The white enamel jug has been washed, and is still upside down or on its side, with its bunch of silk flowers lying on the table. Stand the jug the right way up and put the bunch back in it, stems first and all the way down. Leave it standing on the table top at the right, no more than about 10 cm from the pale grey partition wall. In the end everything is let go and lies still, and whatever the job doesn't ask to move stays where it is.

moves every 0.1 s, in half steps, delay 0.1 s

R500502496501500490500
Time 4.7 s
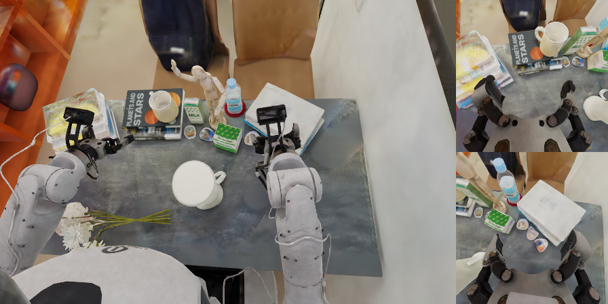C568 R512667331491559580599498512121e523662209 L390667336516560578598498481120e345648218

R502502494503500480500
R497508476508498471500
R494512462512498465500
R487526441512496471500
R480530431513494479500
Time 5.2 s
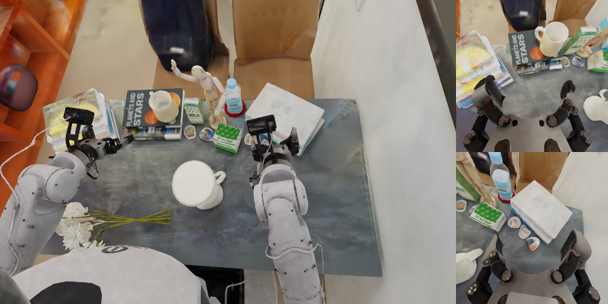C568 R512668326504551586596474511121e525658198 L390667336516560578598498481120e345648218

R484536427511496481500
R478536429509496487500
R474536427510494493500
R474534427510492497500
R483528449504494498500
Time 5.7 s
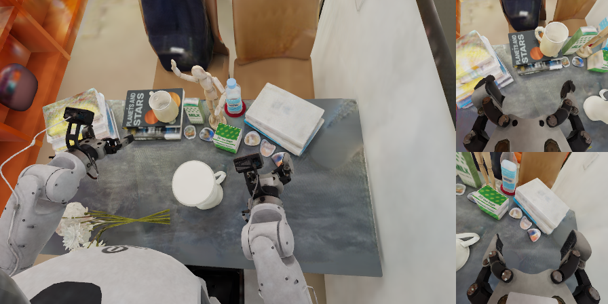C568 R508674311506540591593464510121e527650179 L390667336516560578598498481120e345648218

R479528451504494500500
R471524446510492503500
R464538432508490504500
R477528453504494502500
R471528456504492506500
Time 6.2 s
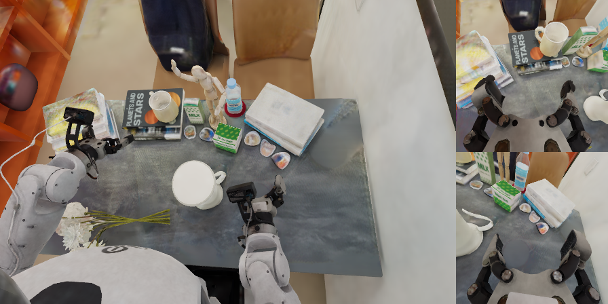C568 R501681297499533594593465513121e528639166 L390667336516560578598498481120e345648218

R461524452511488509500
R455538440509486510500
R470528458504492506500
R464526464505490510500
R450522463509486516500
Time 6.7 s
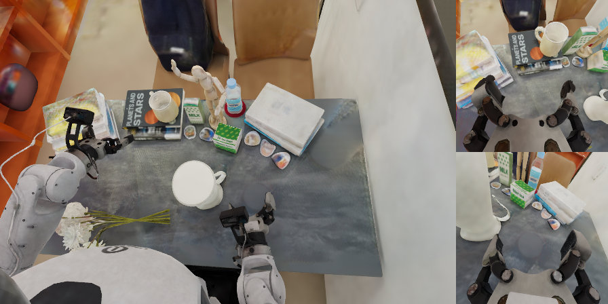C568 R492685287488523597594470519121e529635162 L390667336516560578598498481120e345648218

R441532455507482516500
R464524470503488510500
R461520478505488512500
R445518481509482516500
R445522481507482516500
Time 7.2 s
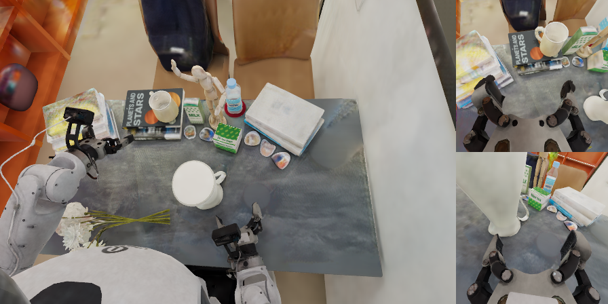C568 R479690280472514595593480531121e529636163 L390667336516560578598498481120e345648218

R455516491507484516500
R460510496507484514500
R466510500507486512500
R472508500505488510500
R482506501502494506500
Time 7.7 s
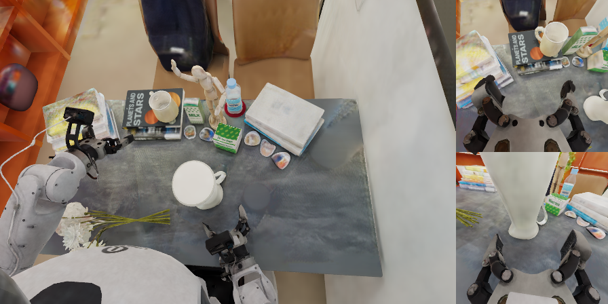C568 R470693278459505591590488541121e529640167 L390667336516560578598498481120e345648218

R486502505502492508500
R486502507503490510500
R488502509504490508500
R486502507502492508500
R486502507502492508500
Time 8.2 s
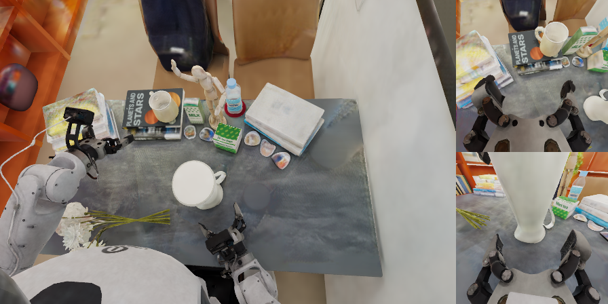C568 R466693279452500588588493548121e529644171 L390667336516560578598498481120e345648218

R486500507504490508500
R494500504502494504500
hold
hold
hold
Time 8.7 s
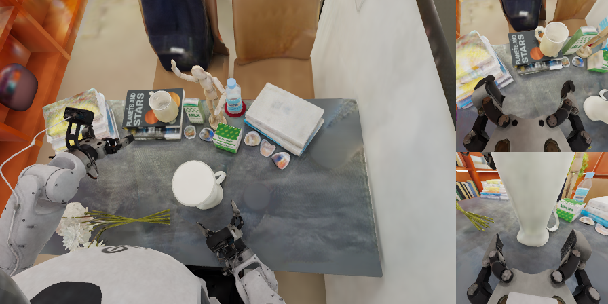C568 R464693280448496585585495552121e528647174 L390667336516560578598498481120e345648218

hold
R485500517500510502500
R472502534500520502500
R462498544500518502500
R468496542500510500500
R478496537502506500500
R482498529502504500500
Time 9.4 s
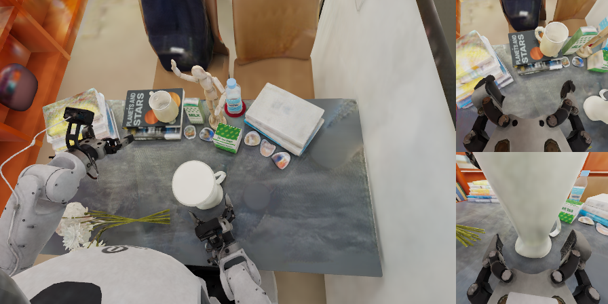C568 R458694289459496591591496541121e520651176 L390667336516560578598498481120e345648218

R487498519
R489498517
R491498517
R491498517
R491498515
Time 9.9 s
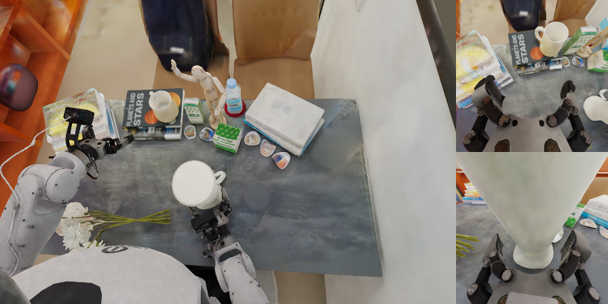C568 R456694294460496592592496540121e517653179 L390667336516560578598498481120e345648218

R491498513
R491498513
R493498510
R494498506500500500460
R496500502500500500460
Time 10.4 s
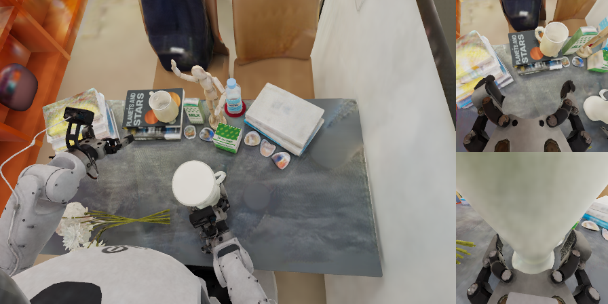C568 R455693296460496592592496540110e516654180 L390667336516560578598498481120e345648218

R496500500500500498460
R496498500502500498460
R498498500502500500460
R498500500500500500460
hold
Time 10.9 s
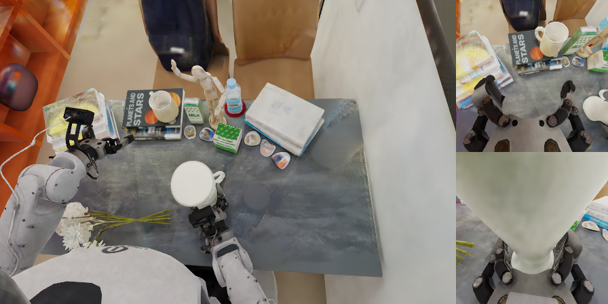C568 R455693296460496592592496540099e515654180 L390667336516560578598498481120e345648218

hold
hold
hold
R500474500
R500450500500500502490
R502450500495498518490
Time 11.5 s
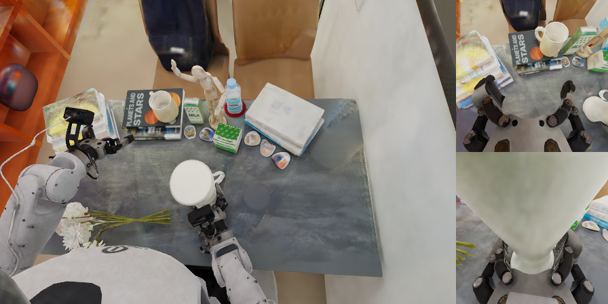C568 R455690296460498592592496540099e516654179 L390667336516560578598498481120e345648218

R502470502490498531490
R510480505486498535490
R514478507486498537490
R519472509488498537490
R521472509488498535490
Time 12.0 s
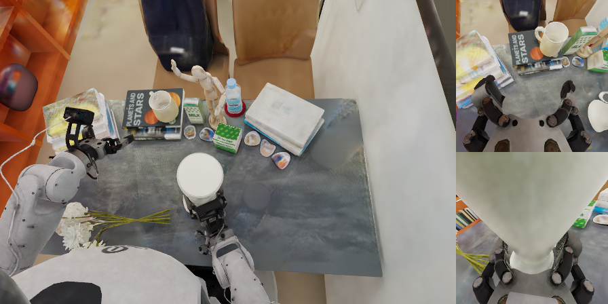C568 R455685296458497591586529541099e517652177 L390667336516560578598498481120e345648218

R523468511488498537490
R525466513488496537490
R529464514490496537490
R533462514490496537490
R535460514490496537490
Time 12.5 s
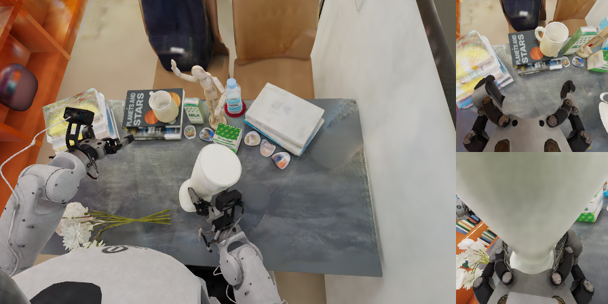C568 R460678299456494589570560539099e519651176 L390667336516560578598498481120e345648218

R537458514492496537490
R539456516492496537490
R541456518492496537490
R545454517494496536490
R549454517494496536490
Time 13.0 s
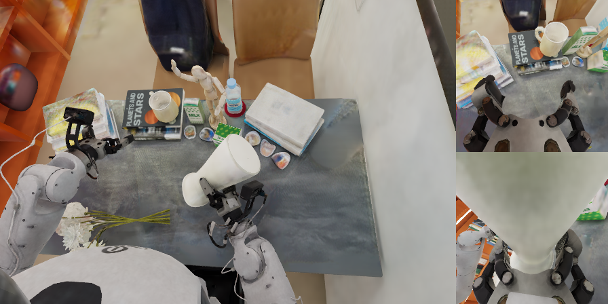C568 R469670302455487588544583534099e523650176 L390667336516560578598498481120e345648218

R553452517496496536490
R553452517496498538490
R555454517496498538490
R557454517496496536490
R563454516496498536490
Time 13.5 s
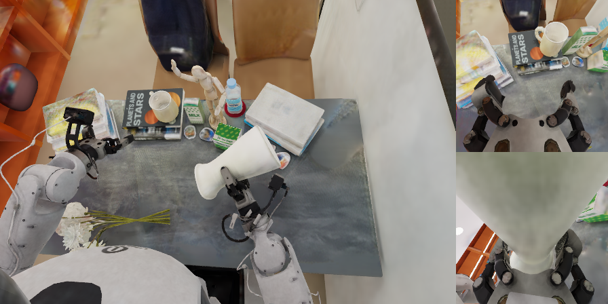C568 R480662305458480588516594529099e529649177 L390667336516560578598498481120e345648218

R565456514498498536490
R565460512498498538490
R569466512496500536490
R571468512496500536490
R573470510496500536490
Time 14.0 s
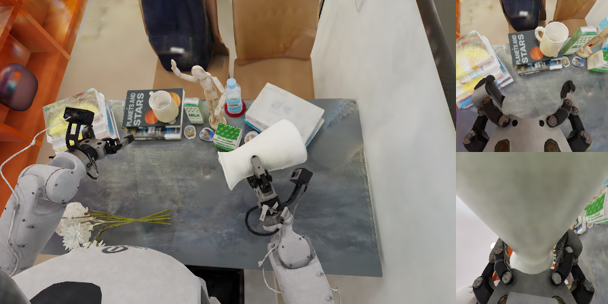C568 R496654308466471589482595524099e537646179 L390667336516560578598498481120e345648218

R575474508496500536490
R576478506496502536490
R548486503499502520490
R548490501497502520490
R564488500496500530490
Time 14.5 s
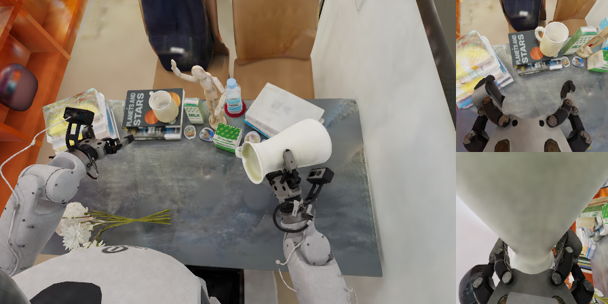C568 R512650310475467591454587519099e541643179 L390667336516560578598498481120e345648218

R552490503497502520490
R552494501497502520490
R564496498496502530490
R554496499497504520490
R552500497497504520490
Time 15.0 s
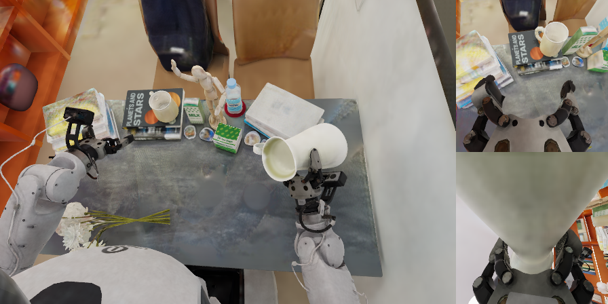C568 R525650310484467593437576516099e542641178 L390667336516560578598498481120e345648218

R566504494496504530490
R556504497495504522490
R554506495495504522490
R564510492494504528490
R556508493495506520490
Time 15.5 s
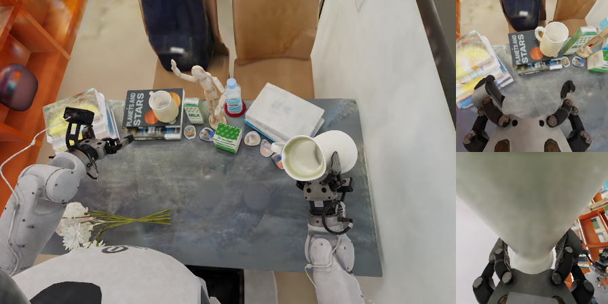C568 R537653309492471595422561513099e542640176 L390667336516560578598498481120e345648218

R552512491495504520490
R559520489494502528490
R553516489495504522490
R549516489495506522490
R555524487492504529490
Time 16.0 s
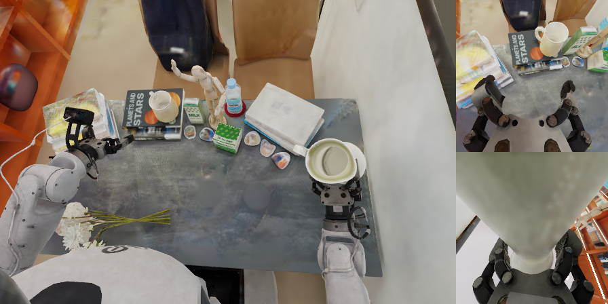C568 R550659306501477597410542511099e540640174 L390667336516560578598498481120e345648218

R547520489493504520490
R545520487493504520490
R543524488491502525490
R541522488491504521490
R534516492493504518490
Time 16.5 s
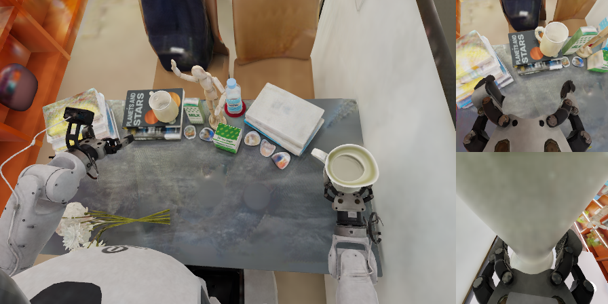C568 R559667303506487599404525509099e540639173 L390667336516560578598498481120e345648218

R528514492493502518490
R526514493495502516490
R522508495497502512490
R518502497498502508490
R514500497497500510490
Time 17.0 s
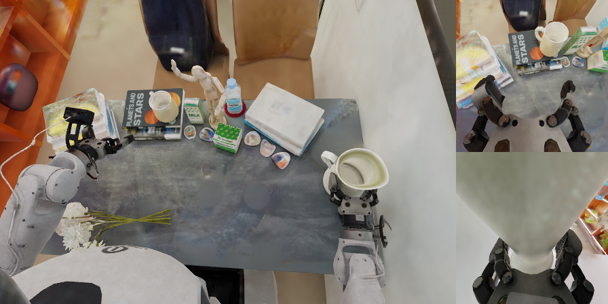C568 R564673301508495600401512509099e540638172 L390667336516560578598498481120e345648218

R512502499495500514490
R512500499495500514490
R510498499495500512490
R510498499497500512490
R506492502500500508490
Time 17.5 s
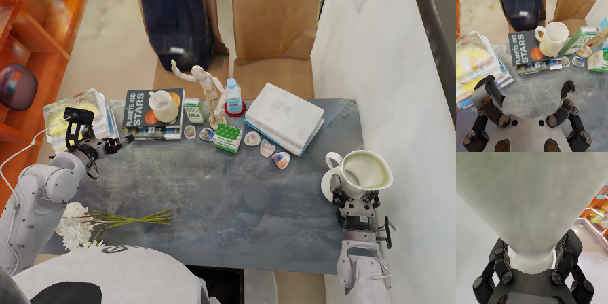C568 R566676300508503600400501508099e540637171 L390667336516560578598498481120e345648218

R506488504
R506488504
R506488504
R504488504
R504490504
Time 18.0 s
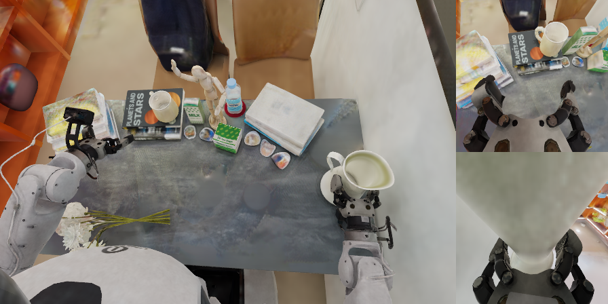C568 R566676300508503600400500508099e541637171 L390667336516560578598498481120e345648218

R502492502
R500494502
hold
hold
hold
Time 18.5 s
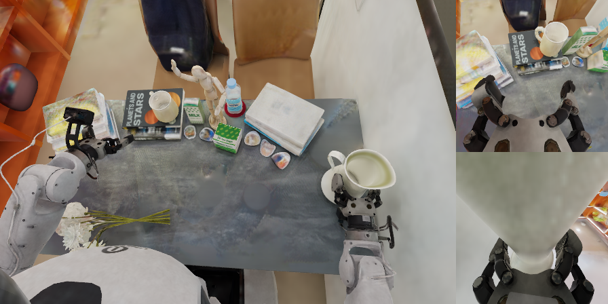C568 R567675301508502600400500508099e541637171 L390667336516560578598498481120e345648218

R502510502
R502518502498500498490
R500524500
R498520500
R498518502
R496512502
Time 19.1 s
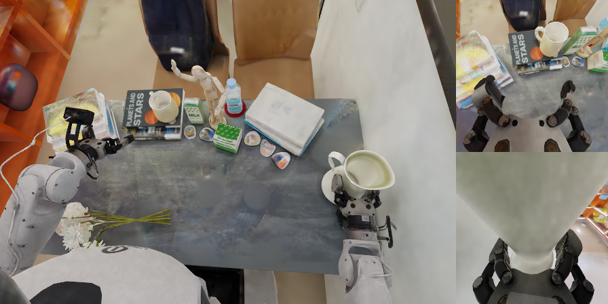C568 R568678301509503600400500509099e541638173 L390667336516560578598498481120e345648218

R496514500
R496516500
R496516498
R496508498498500500523
R496508498496500500523
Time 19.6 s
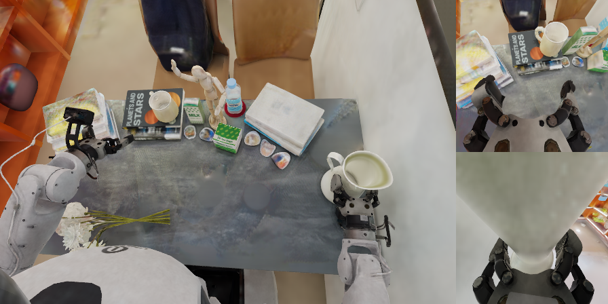C568 R568680301509502600400500509100e541639174 L390667336516560578598498481120e345648218

R496508498496500500520
R500512496496500498505
R500512494
R500510496
R498506498
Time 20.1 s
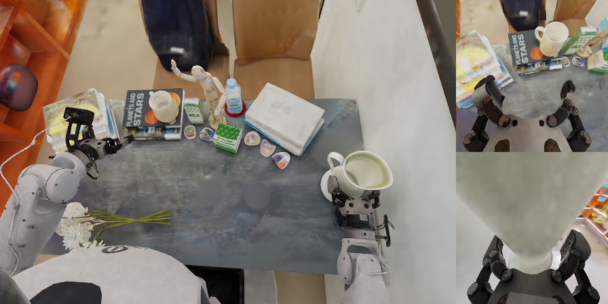C568 R567680301509503600400500509119e541639173 L390667336516560578598498481120e345648218

R498504498
hold
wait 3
R499500474 L498498496510502501500
R495498448 L498494492518504501500
R494496434506498506500 L488490465526508501500
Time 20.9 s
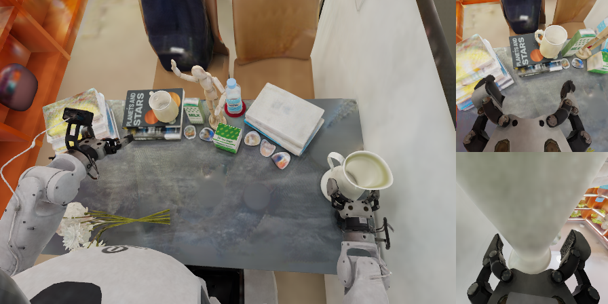C568 R566680296508504600400501508119e539638171 L390666335517554582598500479120e344646212

R492492434515496511500 L481482447532510502500
R495492454517496513500 L474488429526506503500
R494488472517496513500 L474490425520504503500
R493482484519494513500 L474488427518504503500
R491478484519494515500 L476492427514504501500
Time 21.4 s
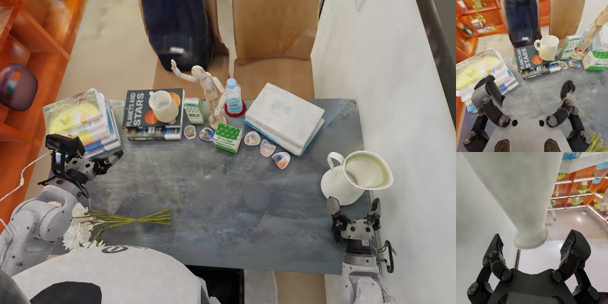C568 R564677286503489599401489502119e536636167 L385660321523532592596507474120e341636190

R491474482519494515500 L476494425512502501500
R491470478521494515500 L476494425512502501500
R497484486513498509500 L483500453506500500500
R497482482511498509500 L483504453506500500500
R495468474517496513500 L483494441510502499500
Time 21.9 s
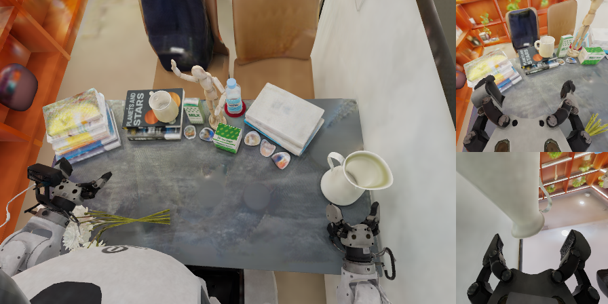C568 R562671282501477597402480496119e535636167 L381658308524523594596510473120e342623174

R494464466519494515500 L476502425508500500500
R499478478511496509500 L483504453
R503478474510498507500 L485508453502500500500
R502466462517496511500 L483504441508500500500
R499464456519494513500 L476512425506500500500
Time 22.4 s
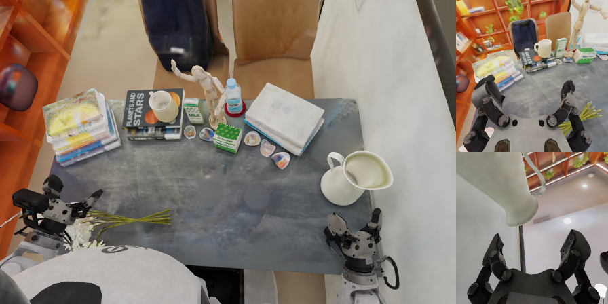C568 R560664275499464593405472488119e534635165 L378657294526515596596511473120e346611164

R500480472510496507500 L483512453
R503482474510498507500e512486497 L483512453502498502500
R504474464517496511500e514486497 L484508439508500500500
R502474458517492515500 L480520425504500500500
R501486476510494507500 L485516453e535482480
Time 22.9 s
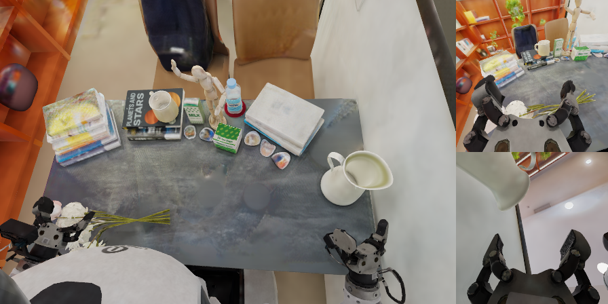C568 R561656265500449586409464479119e534633163 L373658278526508596595513473120e351601158

R499492484510496507500 L487516455500498500500e539490480
R501488484517494511500 L481514443506498498500
R501488482519494515500 L480524427504498498500
R501494490511496509500 L487520453
L489522455502500500500e529502488
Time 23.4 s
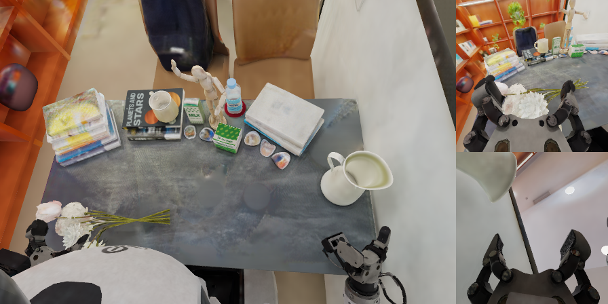C568 R561654260501441580413460471119e534634164 L370661266526505597596512474120e357597154

L489522443506500498500e533506488
L480532433
L490522459
L492526458502498498500
L493530446e520518497
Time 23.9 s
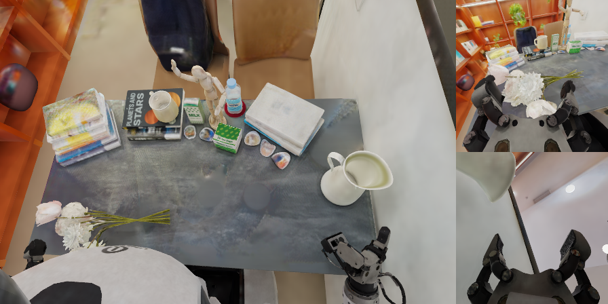C568 R561654260501440580414459470119e534634164 L367666253526500597596512474120e362597153

L488540435502498498500e522522497
L490524461
L494530462500500496500
L495536452502500496500
L493544446502498496500
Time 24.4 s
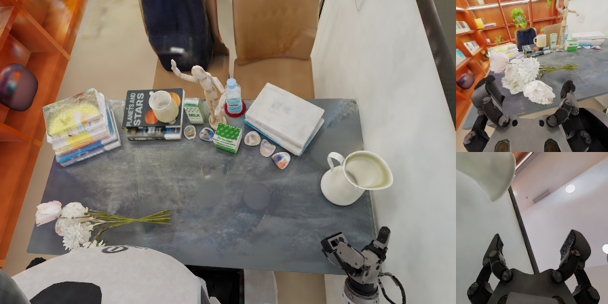C568 R561654260501440580414459470119e534634164 L365674240525498597596510475120e364601153

L496532464
L499530476500498496500
L501528480500500494500
L501528482
L501522486498500496500e512520503
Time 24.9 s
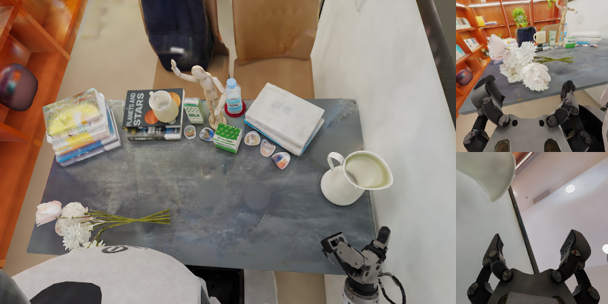C568 R561654260501440580414459470120e534634164 L365681233524497597597507476120e365607154

L499518488e512516501
L497512490500496498500
L498512492
L500512492500500496500
L502514492
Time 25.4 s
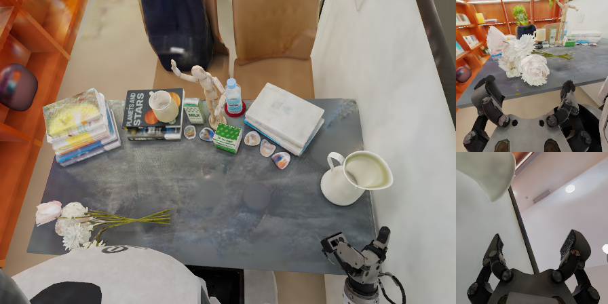C568 R561654260501440580414459470120e534634164 L365685230523497597597504477120e366610154

L502512494
L502506496
hold
hold
hold
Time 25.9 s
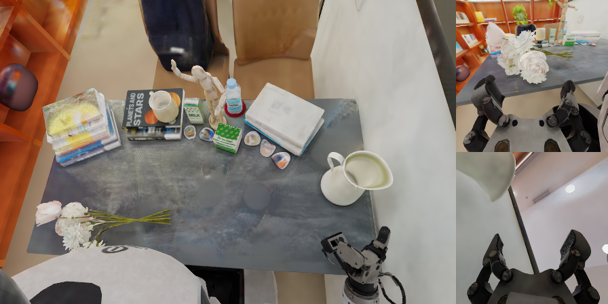C568 R561654260501440580414459470120e534634164 L365686230523497597597504477120e367612155

L505498516500498500500
L512496531
L517492547
L517492551502498500500
L514492543
L510494535
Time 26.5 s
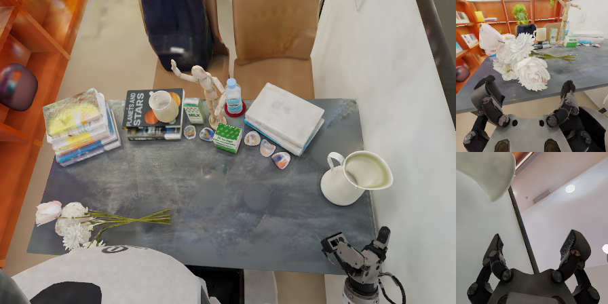C568 R561654260501440580414459470120e534634164 L368686238522497597597504478120e368612155

L506496532
L506496528
L505496520
L505498516
L505498516
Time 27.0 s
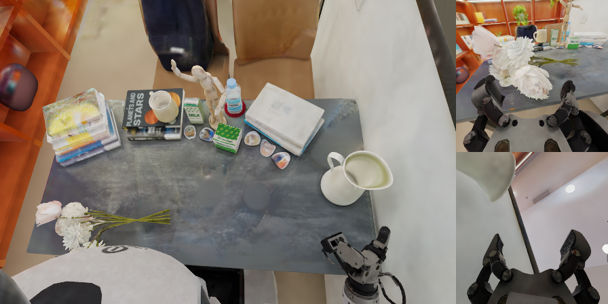C568 R561654260501440580414459470120e534634164 L369685244522497597597504478120e368613155

L503498518
L503498518
L503498516
L503498510
L502498506502500500460
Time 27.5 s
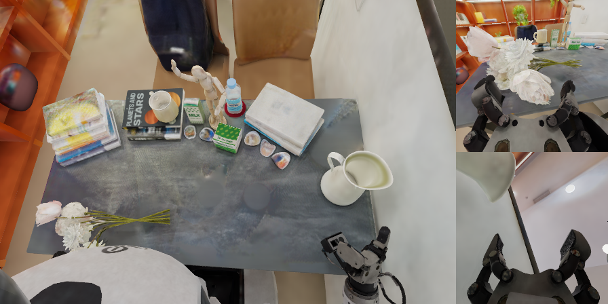C568 R561654260501440580414459470120e534634164 L370685248522497597597504478120e368614156

L502500504500500500460
L500500502500500500460
L500500500500500500460
L500500500500500500460
L500500500500500500460
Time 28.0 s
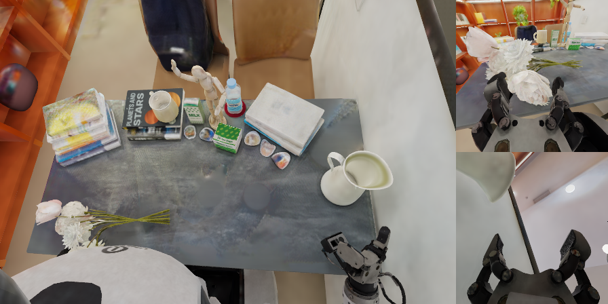C568 R561654260501440580414459470120e534634164 L370685248522496597597504478087e368614155

L500500500500500500460
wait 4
L500470500
L500442500
L511428521506512506490
L523430545511524511490
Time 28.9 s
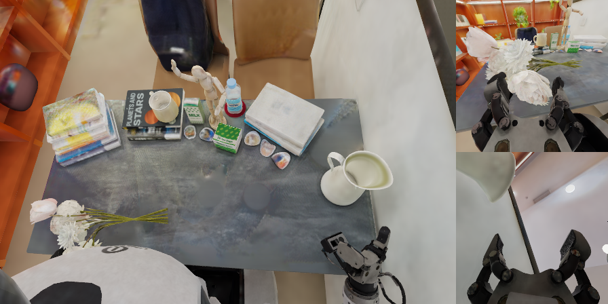C568 R561654260501440580414459470120e534634164 L371676249525496597597506475087e367610154

L536430568515530515490
L546430577515530517490
L531454550511518509490
L511478519506506502490
hold
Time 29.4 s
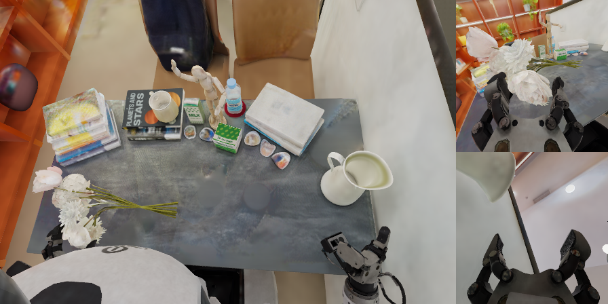C568 R561654260501440580414459470120e534634164 L379664262543491590590517459087e360609156

hold
L526474531504512506490
L552450561509524512490
L568430574515530515490
L572430572517528515490
L578430568515528515490
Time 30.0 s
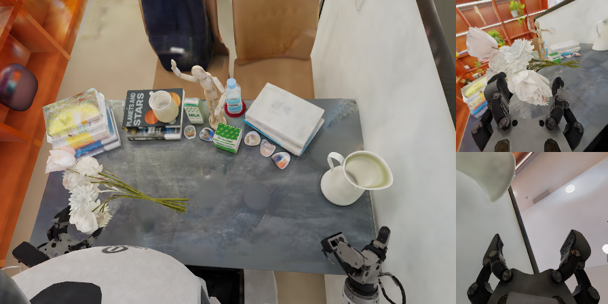C568 R561654260501440580414459470120e534634164 L391655274559490580579528446087e354612160

L580432564515528515490
L571440552513524513490
L562450541511520509490
L560456535511520509490
L539468522508514506490
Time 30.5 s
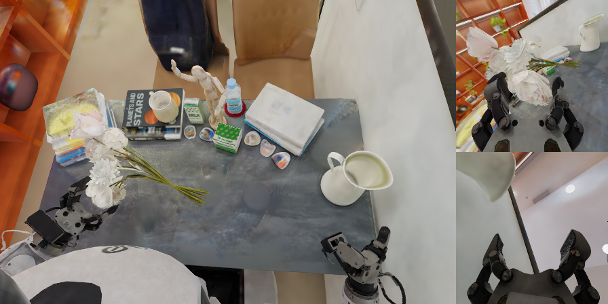C568 R561654260501440580414459470120e534634164 L406644286573492568564541435087e346621169

L539468522508512506490
L552468525506514508490
L562456529508518508490
L541468520506512506490e477524547
L541470518508512506490e477522551
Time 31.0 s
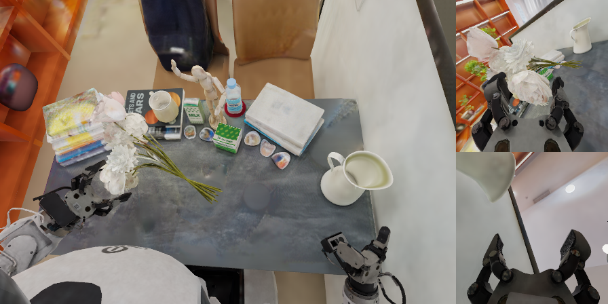C568 R561654260501440580414459470120e534634164 L418636292581494558553548430087e341629180

L555470519507516510490
L565458522509518510490
L543468516508512506490
L543470514508512506490
L555472517507514510490
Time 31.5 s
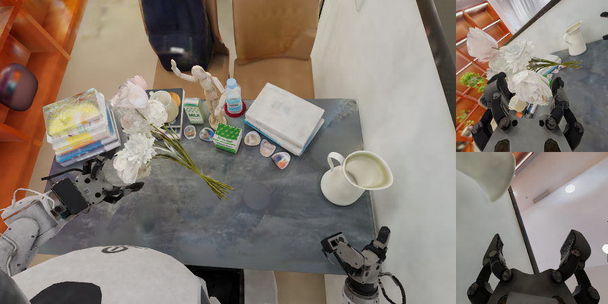C568 R561654260501440580414459470120e534634164 L430630296588498547540555427087e338637197

L565462520509516510490
L545470511506512506490
L545472511506510506490
L557474513504512508490
L567464514509516510490e512516605
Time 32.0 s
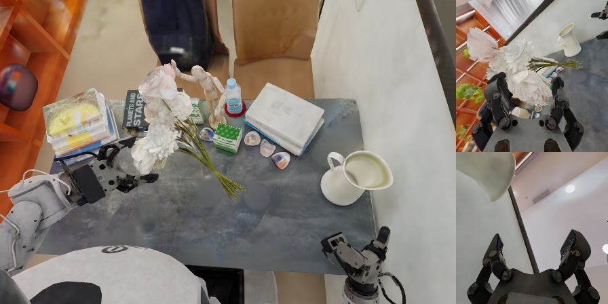C568 R561654260501440580414459470120e534634164 L442624299592503538529560426087e340643213

L545474511506512506490e498500578
L545476509506510508490
L557478511507512510490
L569464508509516510490
L546476507504510506490e506484576
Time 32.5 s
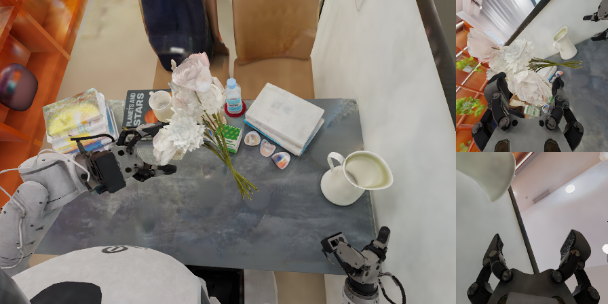C568 R561654260501440580414459470120e534634164 L458618302596509526514566426087e345645235

L546474505506510506490e504476576
L558482507507512512490
L570470506509514510490
L546476503504510506490e518474565
L546478503504508506490e514464565
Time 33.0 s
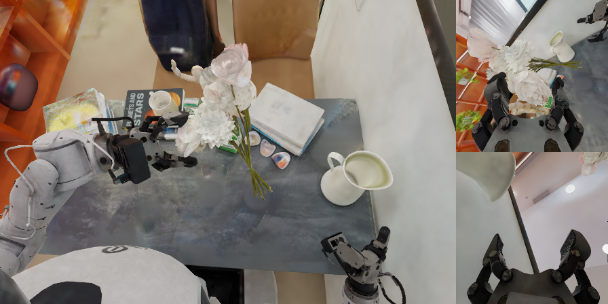C568 R561654260501440580414459470120e534634164 L470612303597514518504569428087e352643253

L558482505507510512490
L572474500507512510490
L548480501506508506490
L546482501506508506490e521458553
L558482501505510510490e530444564
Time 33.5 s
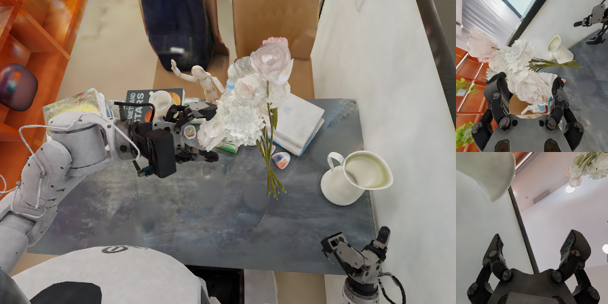C568 R561654260501440580414459470120e534634164 L483608303597520511493572431087e361636268

L570474498507512512490
L548482499506506508490
L548484497506506506490
L560484497506508508490e541446544
L572476494507510510490e549430551
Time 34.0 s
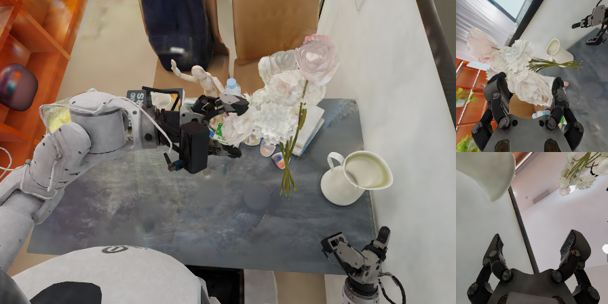C568 R561654260501440580414459470120e534634164 L497604303596527505483574435087e370626279

L546484499506506508490
L548486495506504506490
L560486495506506508490
L571480488509508510490e560434529
L546486497506504506490e531440522
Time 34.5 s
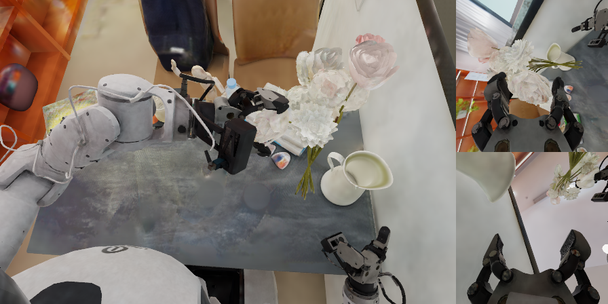C568 R561654260501440580414459470120e534634164 L514599300594533500473576441087e384613287

L546488495506504506490
L560488493506504508490
L573480484508506508490
L548486493506502506490
L546488493508500504490e536452502
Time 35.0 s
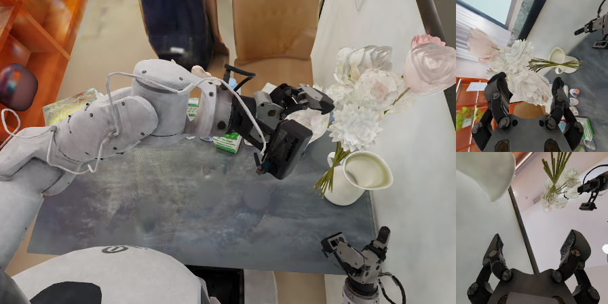C568 R561654260501440580414459470120e534634164 L527596298592538498467578447087e396601289

L558490491510500503490e544442499
L571486480512502505490
L547490487508500504490
L539492490510498499490
L542494496512494497490e530470492
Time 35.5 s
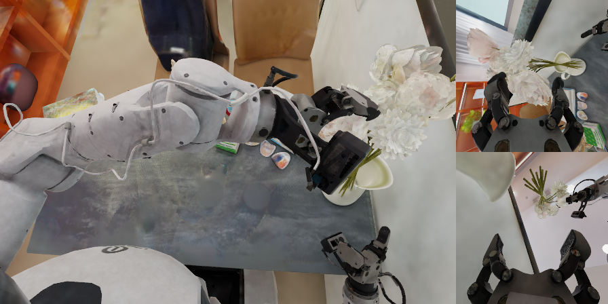C568 R561654260501440580414459470120e534634164 L539593295591540501465581453087e406593288

L543494486510496499490e531468490
L533496490510498499490
L526496495508498498490
L520498497504498500490
L516496497504498500490
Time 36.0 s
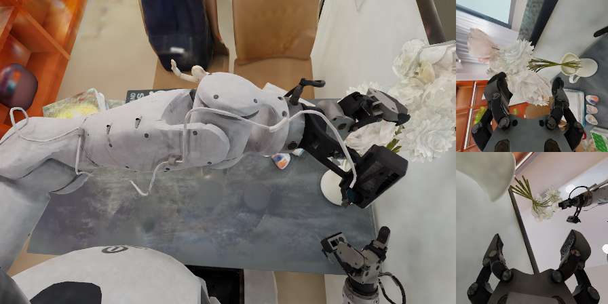C568 R561654260501440580414459470120e534634164 L547592293592539507467585458087e412588286

L514498497508494494490e504484498
L514500499509490489490e500488500
L512504493512492491490
L512502495512492491490
L510504491508494494490
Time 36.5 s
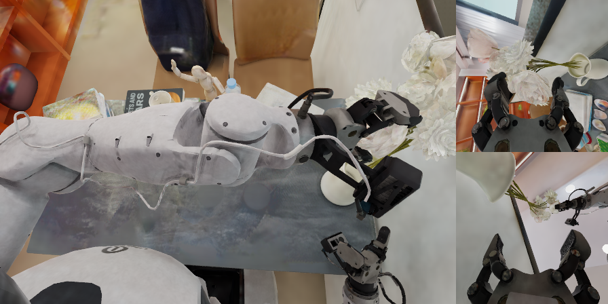C568 R561654260501440580414459470120e534634164 L551592293594532515476590463087e414587286

L506504494
hold
hold
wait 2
L500518508
L501534512
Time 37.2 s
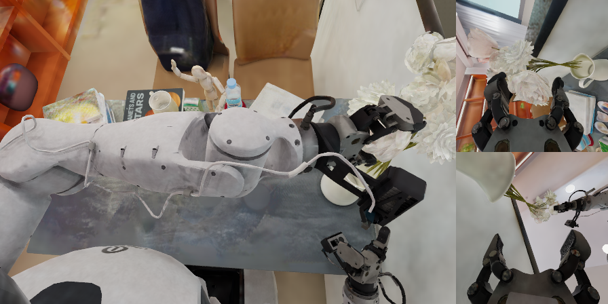C568 R561654260501440580414459470120e534634164 L552592292594529518478591465087e414588285

L499548510
L498548506
L500548502
L500548498
L498548498
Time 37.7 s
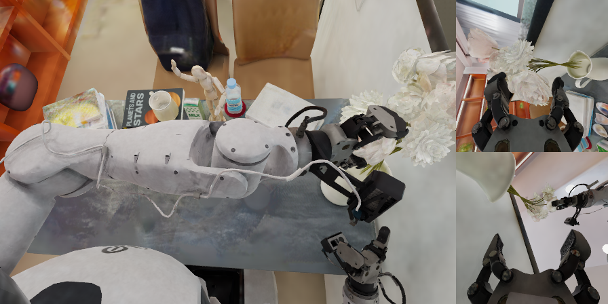C568 R561654260501440580414459470120e534634164 L552604293594529518479591465087e414593285

L498548498
L500550498
L500552500
L500564502
L500574502
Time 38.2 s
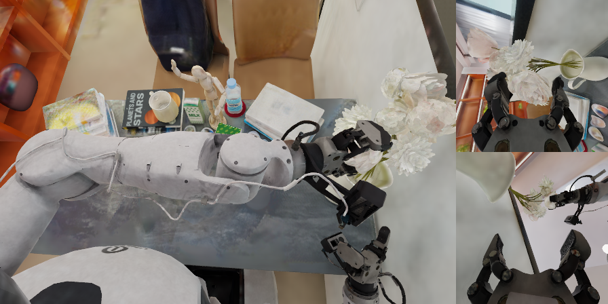C568 R561654260501440580414459470120e534634164 L552615293594529518479591465087e413598285

L498554500
L498552498
L500560500
L500566500
L500562498
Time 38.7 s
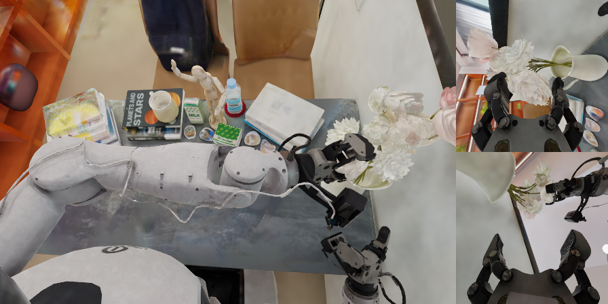C568 R561654260501440580414459470120e534634164 L552631294594529518478591465087e413604284

L500558498
L500556500
L500544500
L500536498
L500530498
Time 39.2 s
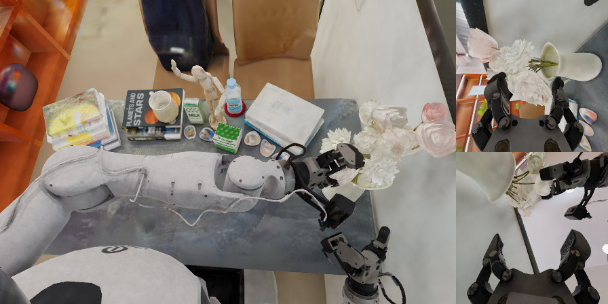C568 R561654260501440580414459470120e534634164 L552642293594529518478591465087e414609282

L500524500
L500514500e500518494
L500512500e498520492
L500512500
L500516502
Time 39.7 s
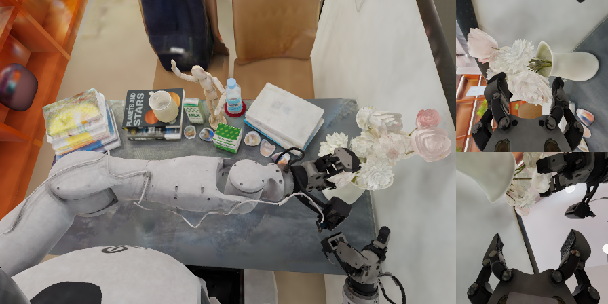C568 R561654260501440580414459470120e534634164 L552646293594529518478591465087e414613280

L500512500
L500512498
L500510498
L500508500
L500506500
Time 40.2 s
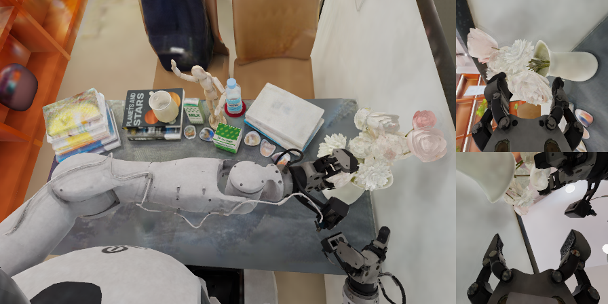C568 R561654260501440580414459470120e534634164 L552648293594529518479591465087e415614280

L500506500
L500506498
L498506498
L498504500
L498504498
L498504498
L500504500
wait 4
L498504500500500500534
L498504500500500498534
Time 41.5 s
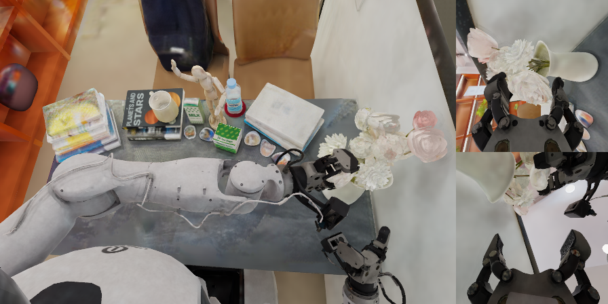C568 R561654260501440580414459470120e534634164 L552648293594529518479591465088e415614280

L500502500500500498530
L502490504502500498511
L502490502
L502492500
L502494500
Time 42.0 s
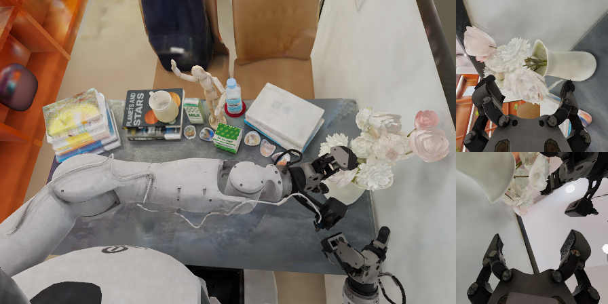C568 R561654260501440580414459470120e534634164 L552650294594529518478591465119e414614280

L502496498
L480490495
L459486490
L441482491
L439482489
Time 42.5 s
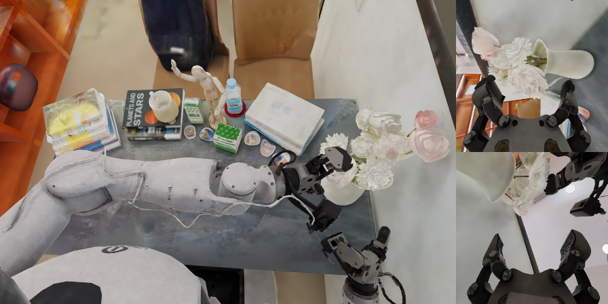C568 R561654260501440580414459470120e534634164 L545647292594529518479591465119e408614282

L445482489
L470490494
L476492495e474508503
L474492495e472508504
L472494498
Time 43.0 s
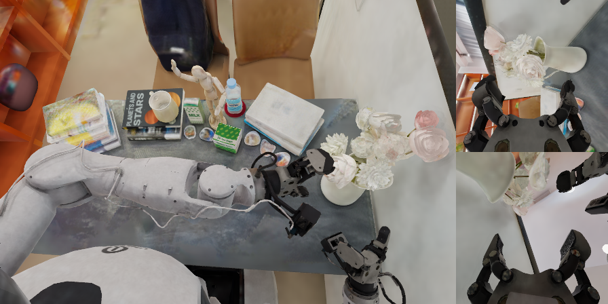C568 R561654260501440580414459470120e534634164 L536644290594529518479591465119e399614286

L478496495
L482498497
L484496497
L484496499
L484496501
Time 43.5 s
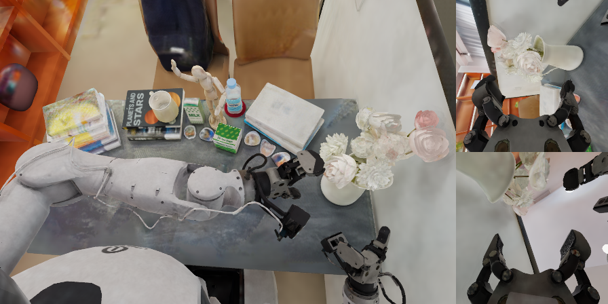C568 R561654260501440580414459470120e534634164 L532643289594528517479591465119e394614286

L484498501
L490498501
L496500500
hold
hold
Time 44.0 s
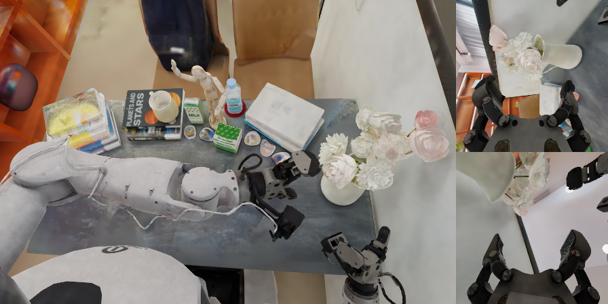C568 R561654260501440580414459470120e534634164 L530642289594528517479591465119e392614287

hold
hold
hold
hold
hold
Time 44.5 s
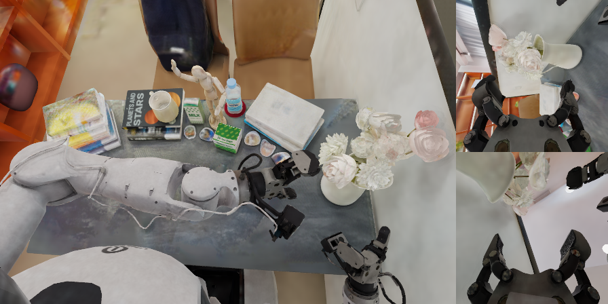C568 R561654260501440580414459470120e534634164 L530642289594529518479591465119e392614287

hold
hold
hold
hold
hold
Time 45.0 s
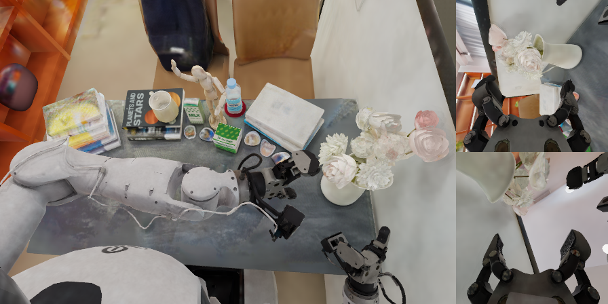C568 R561654260501440580414459470120e534634164 L530642289594529518479591465119e392614287

done
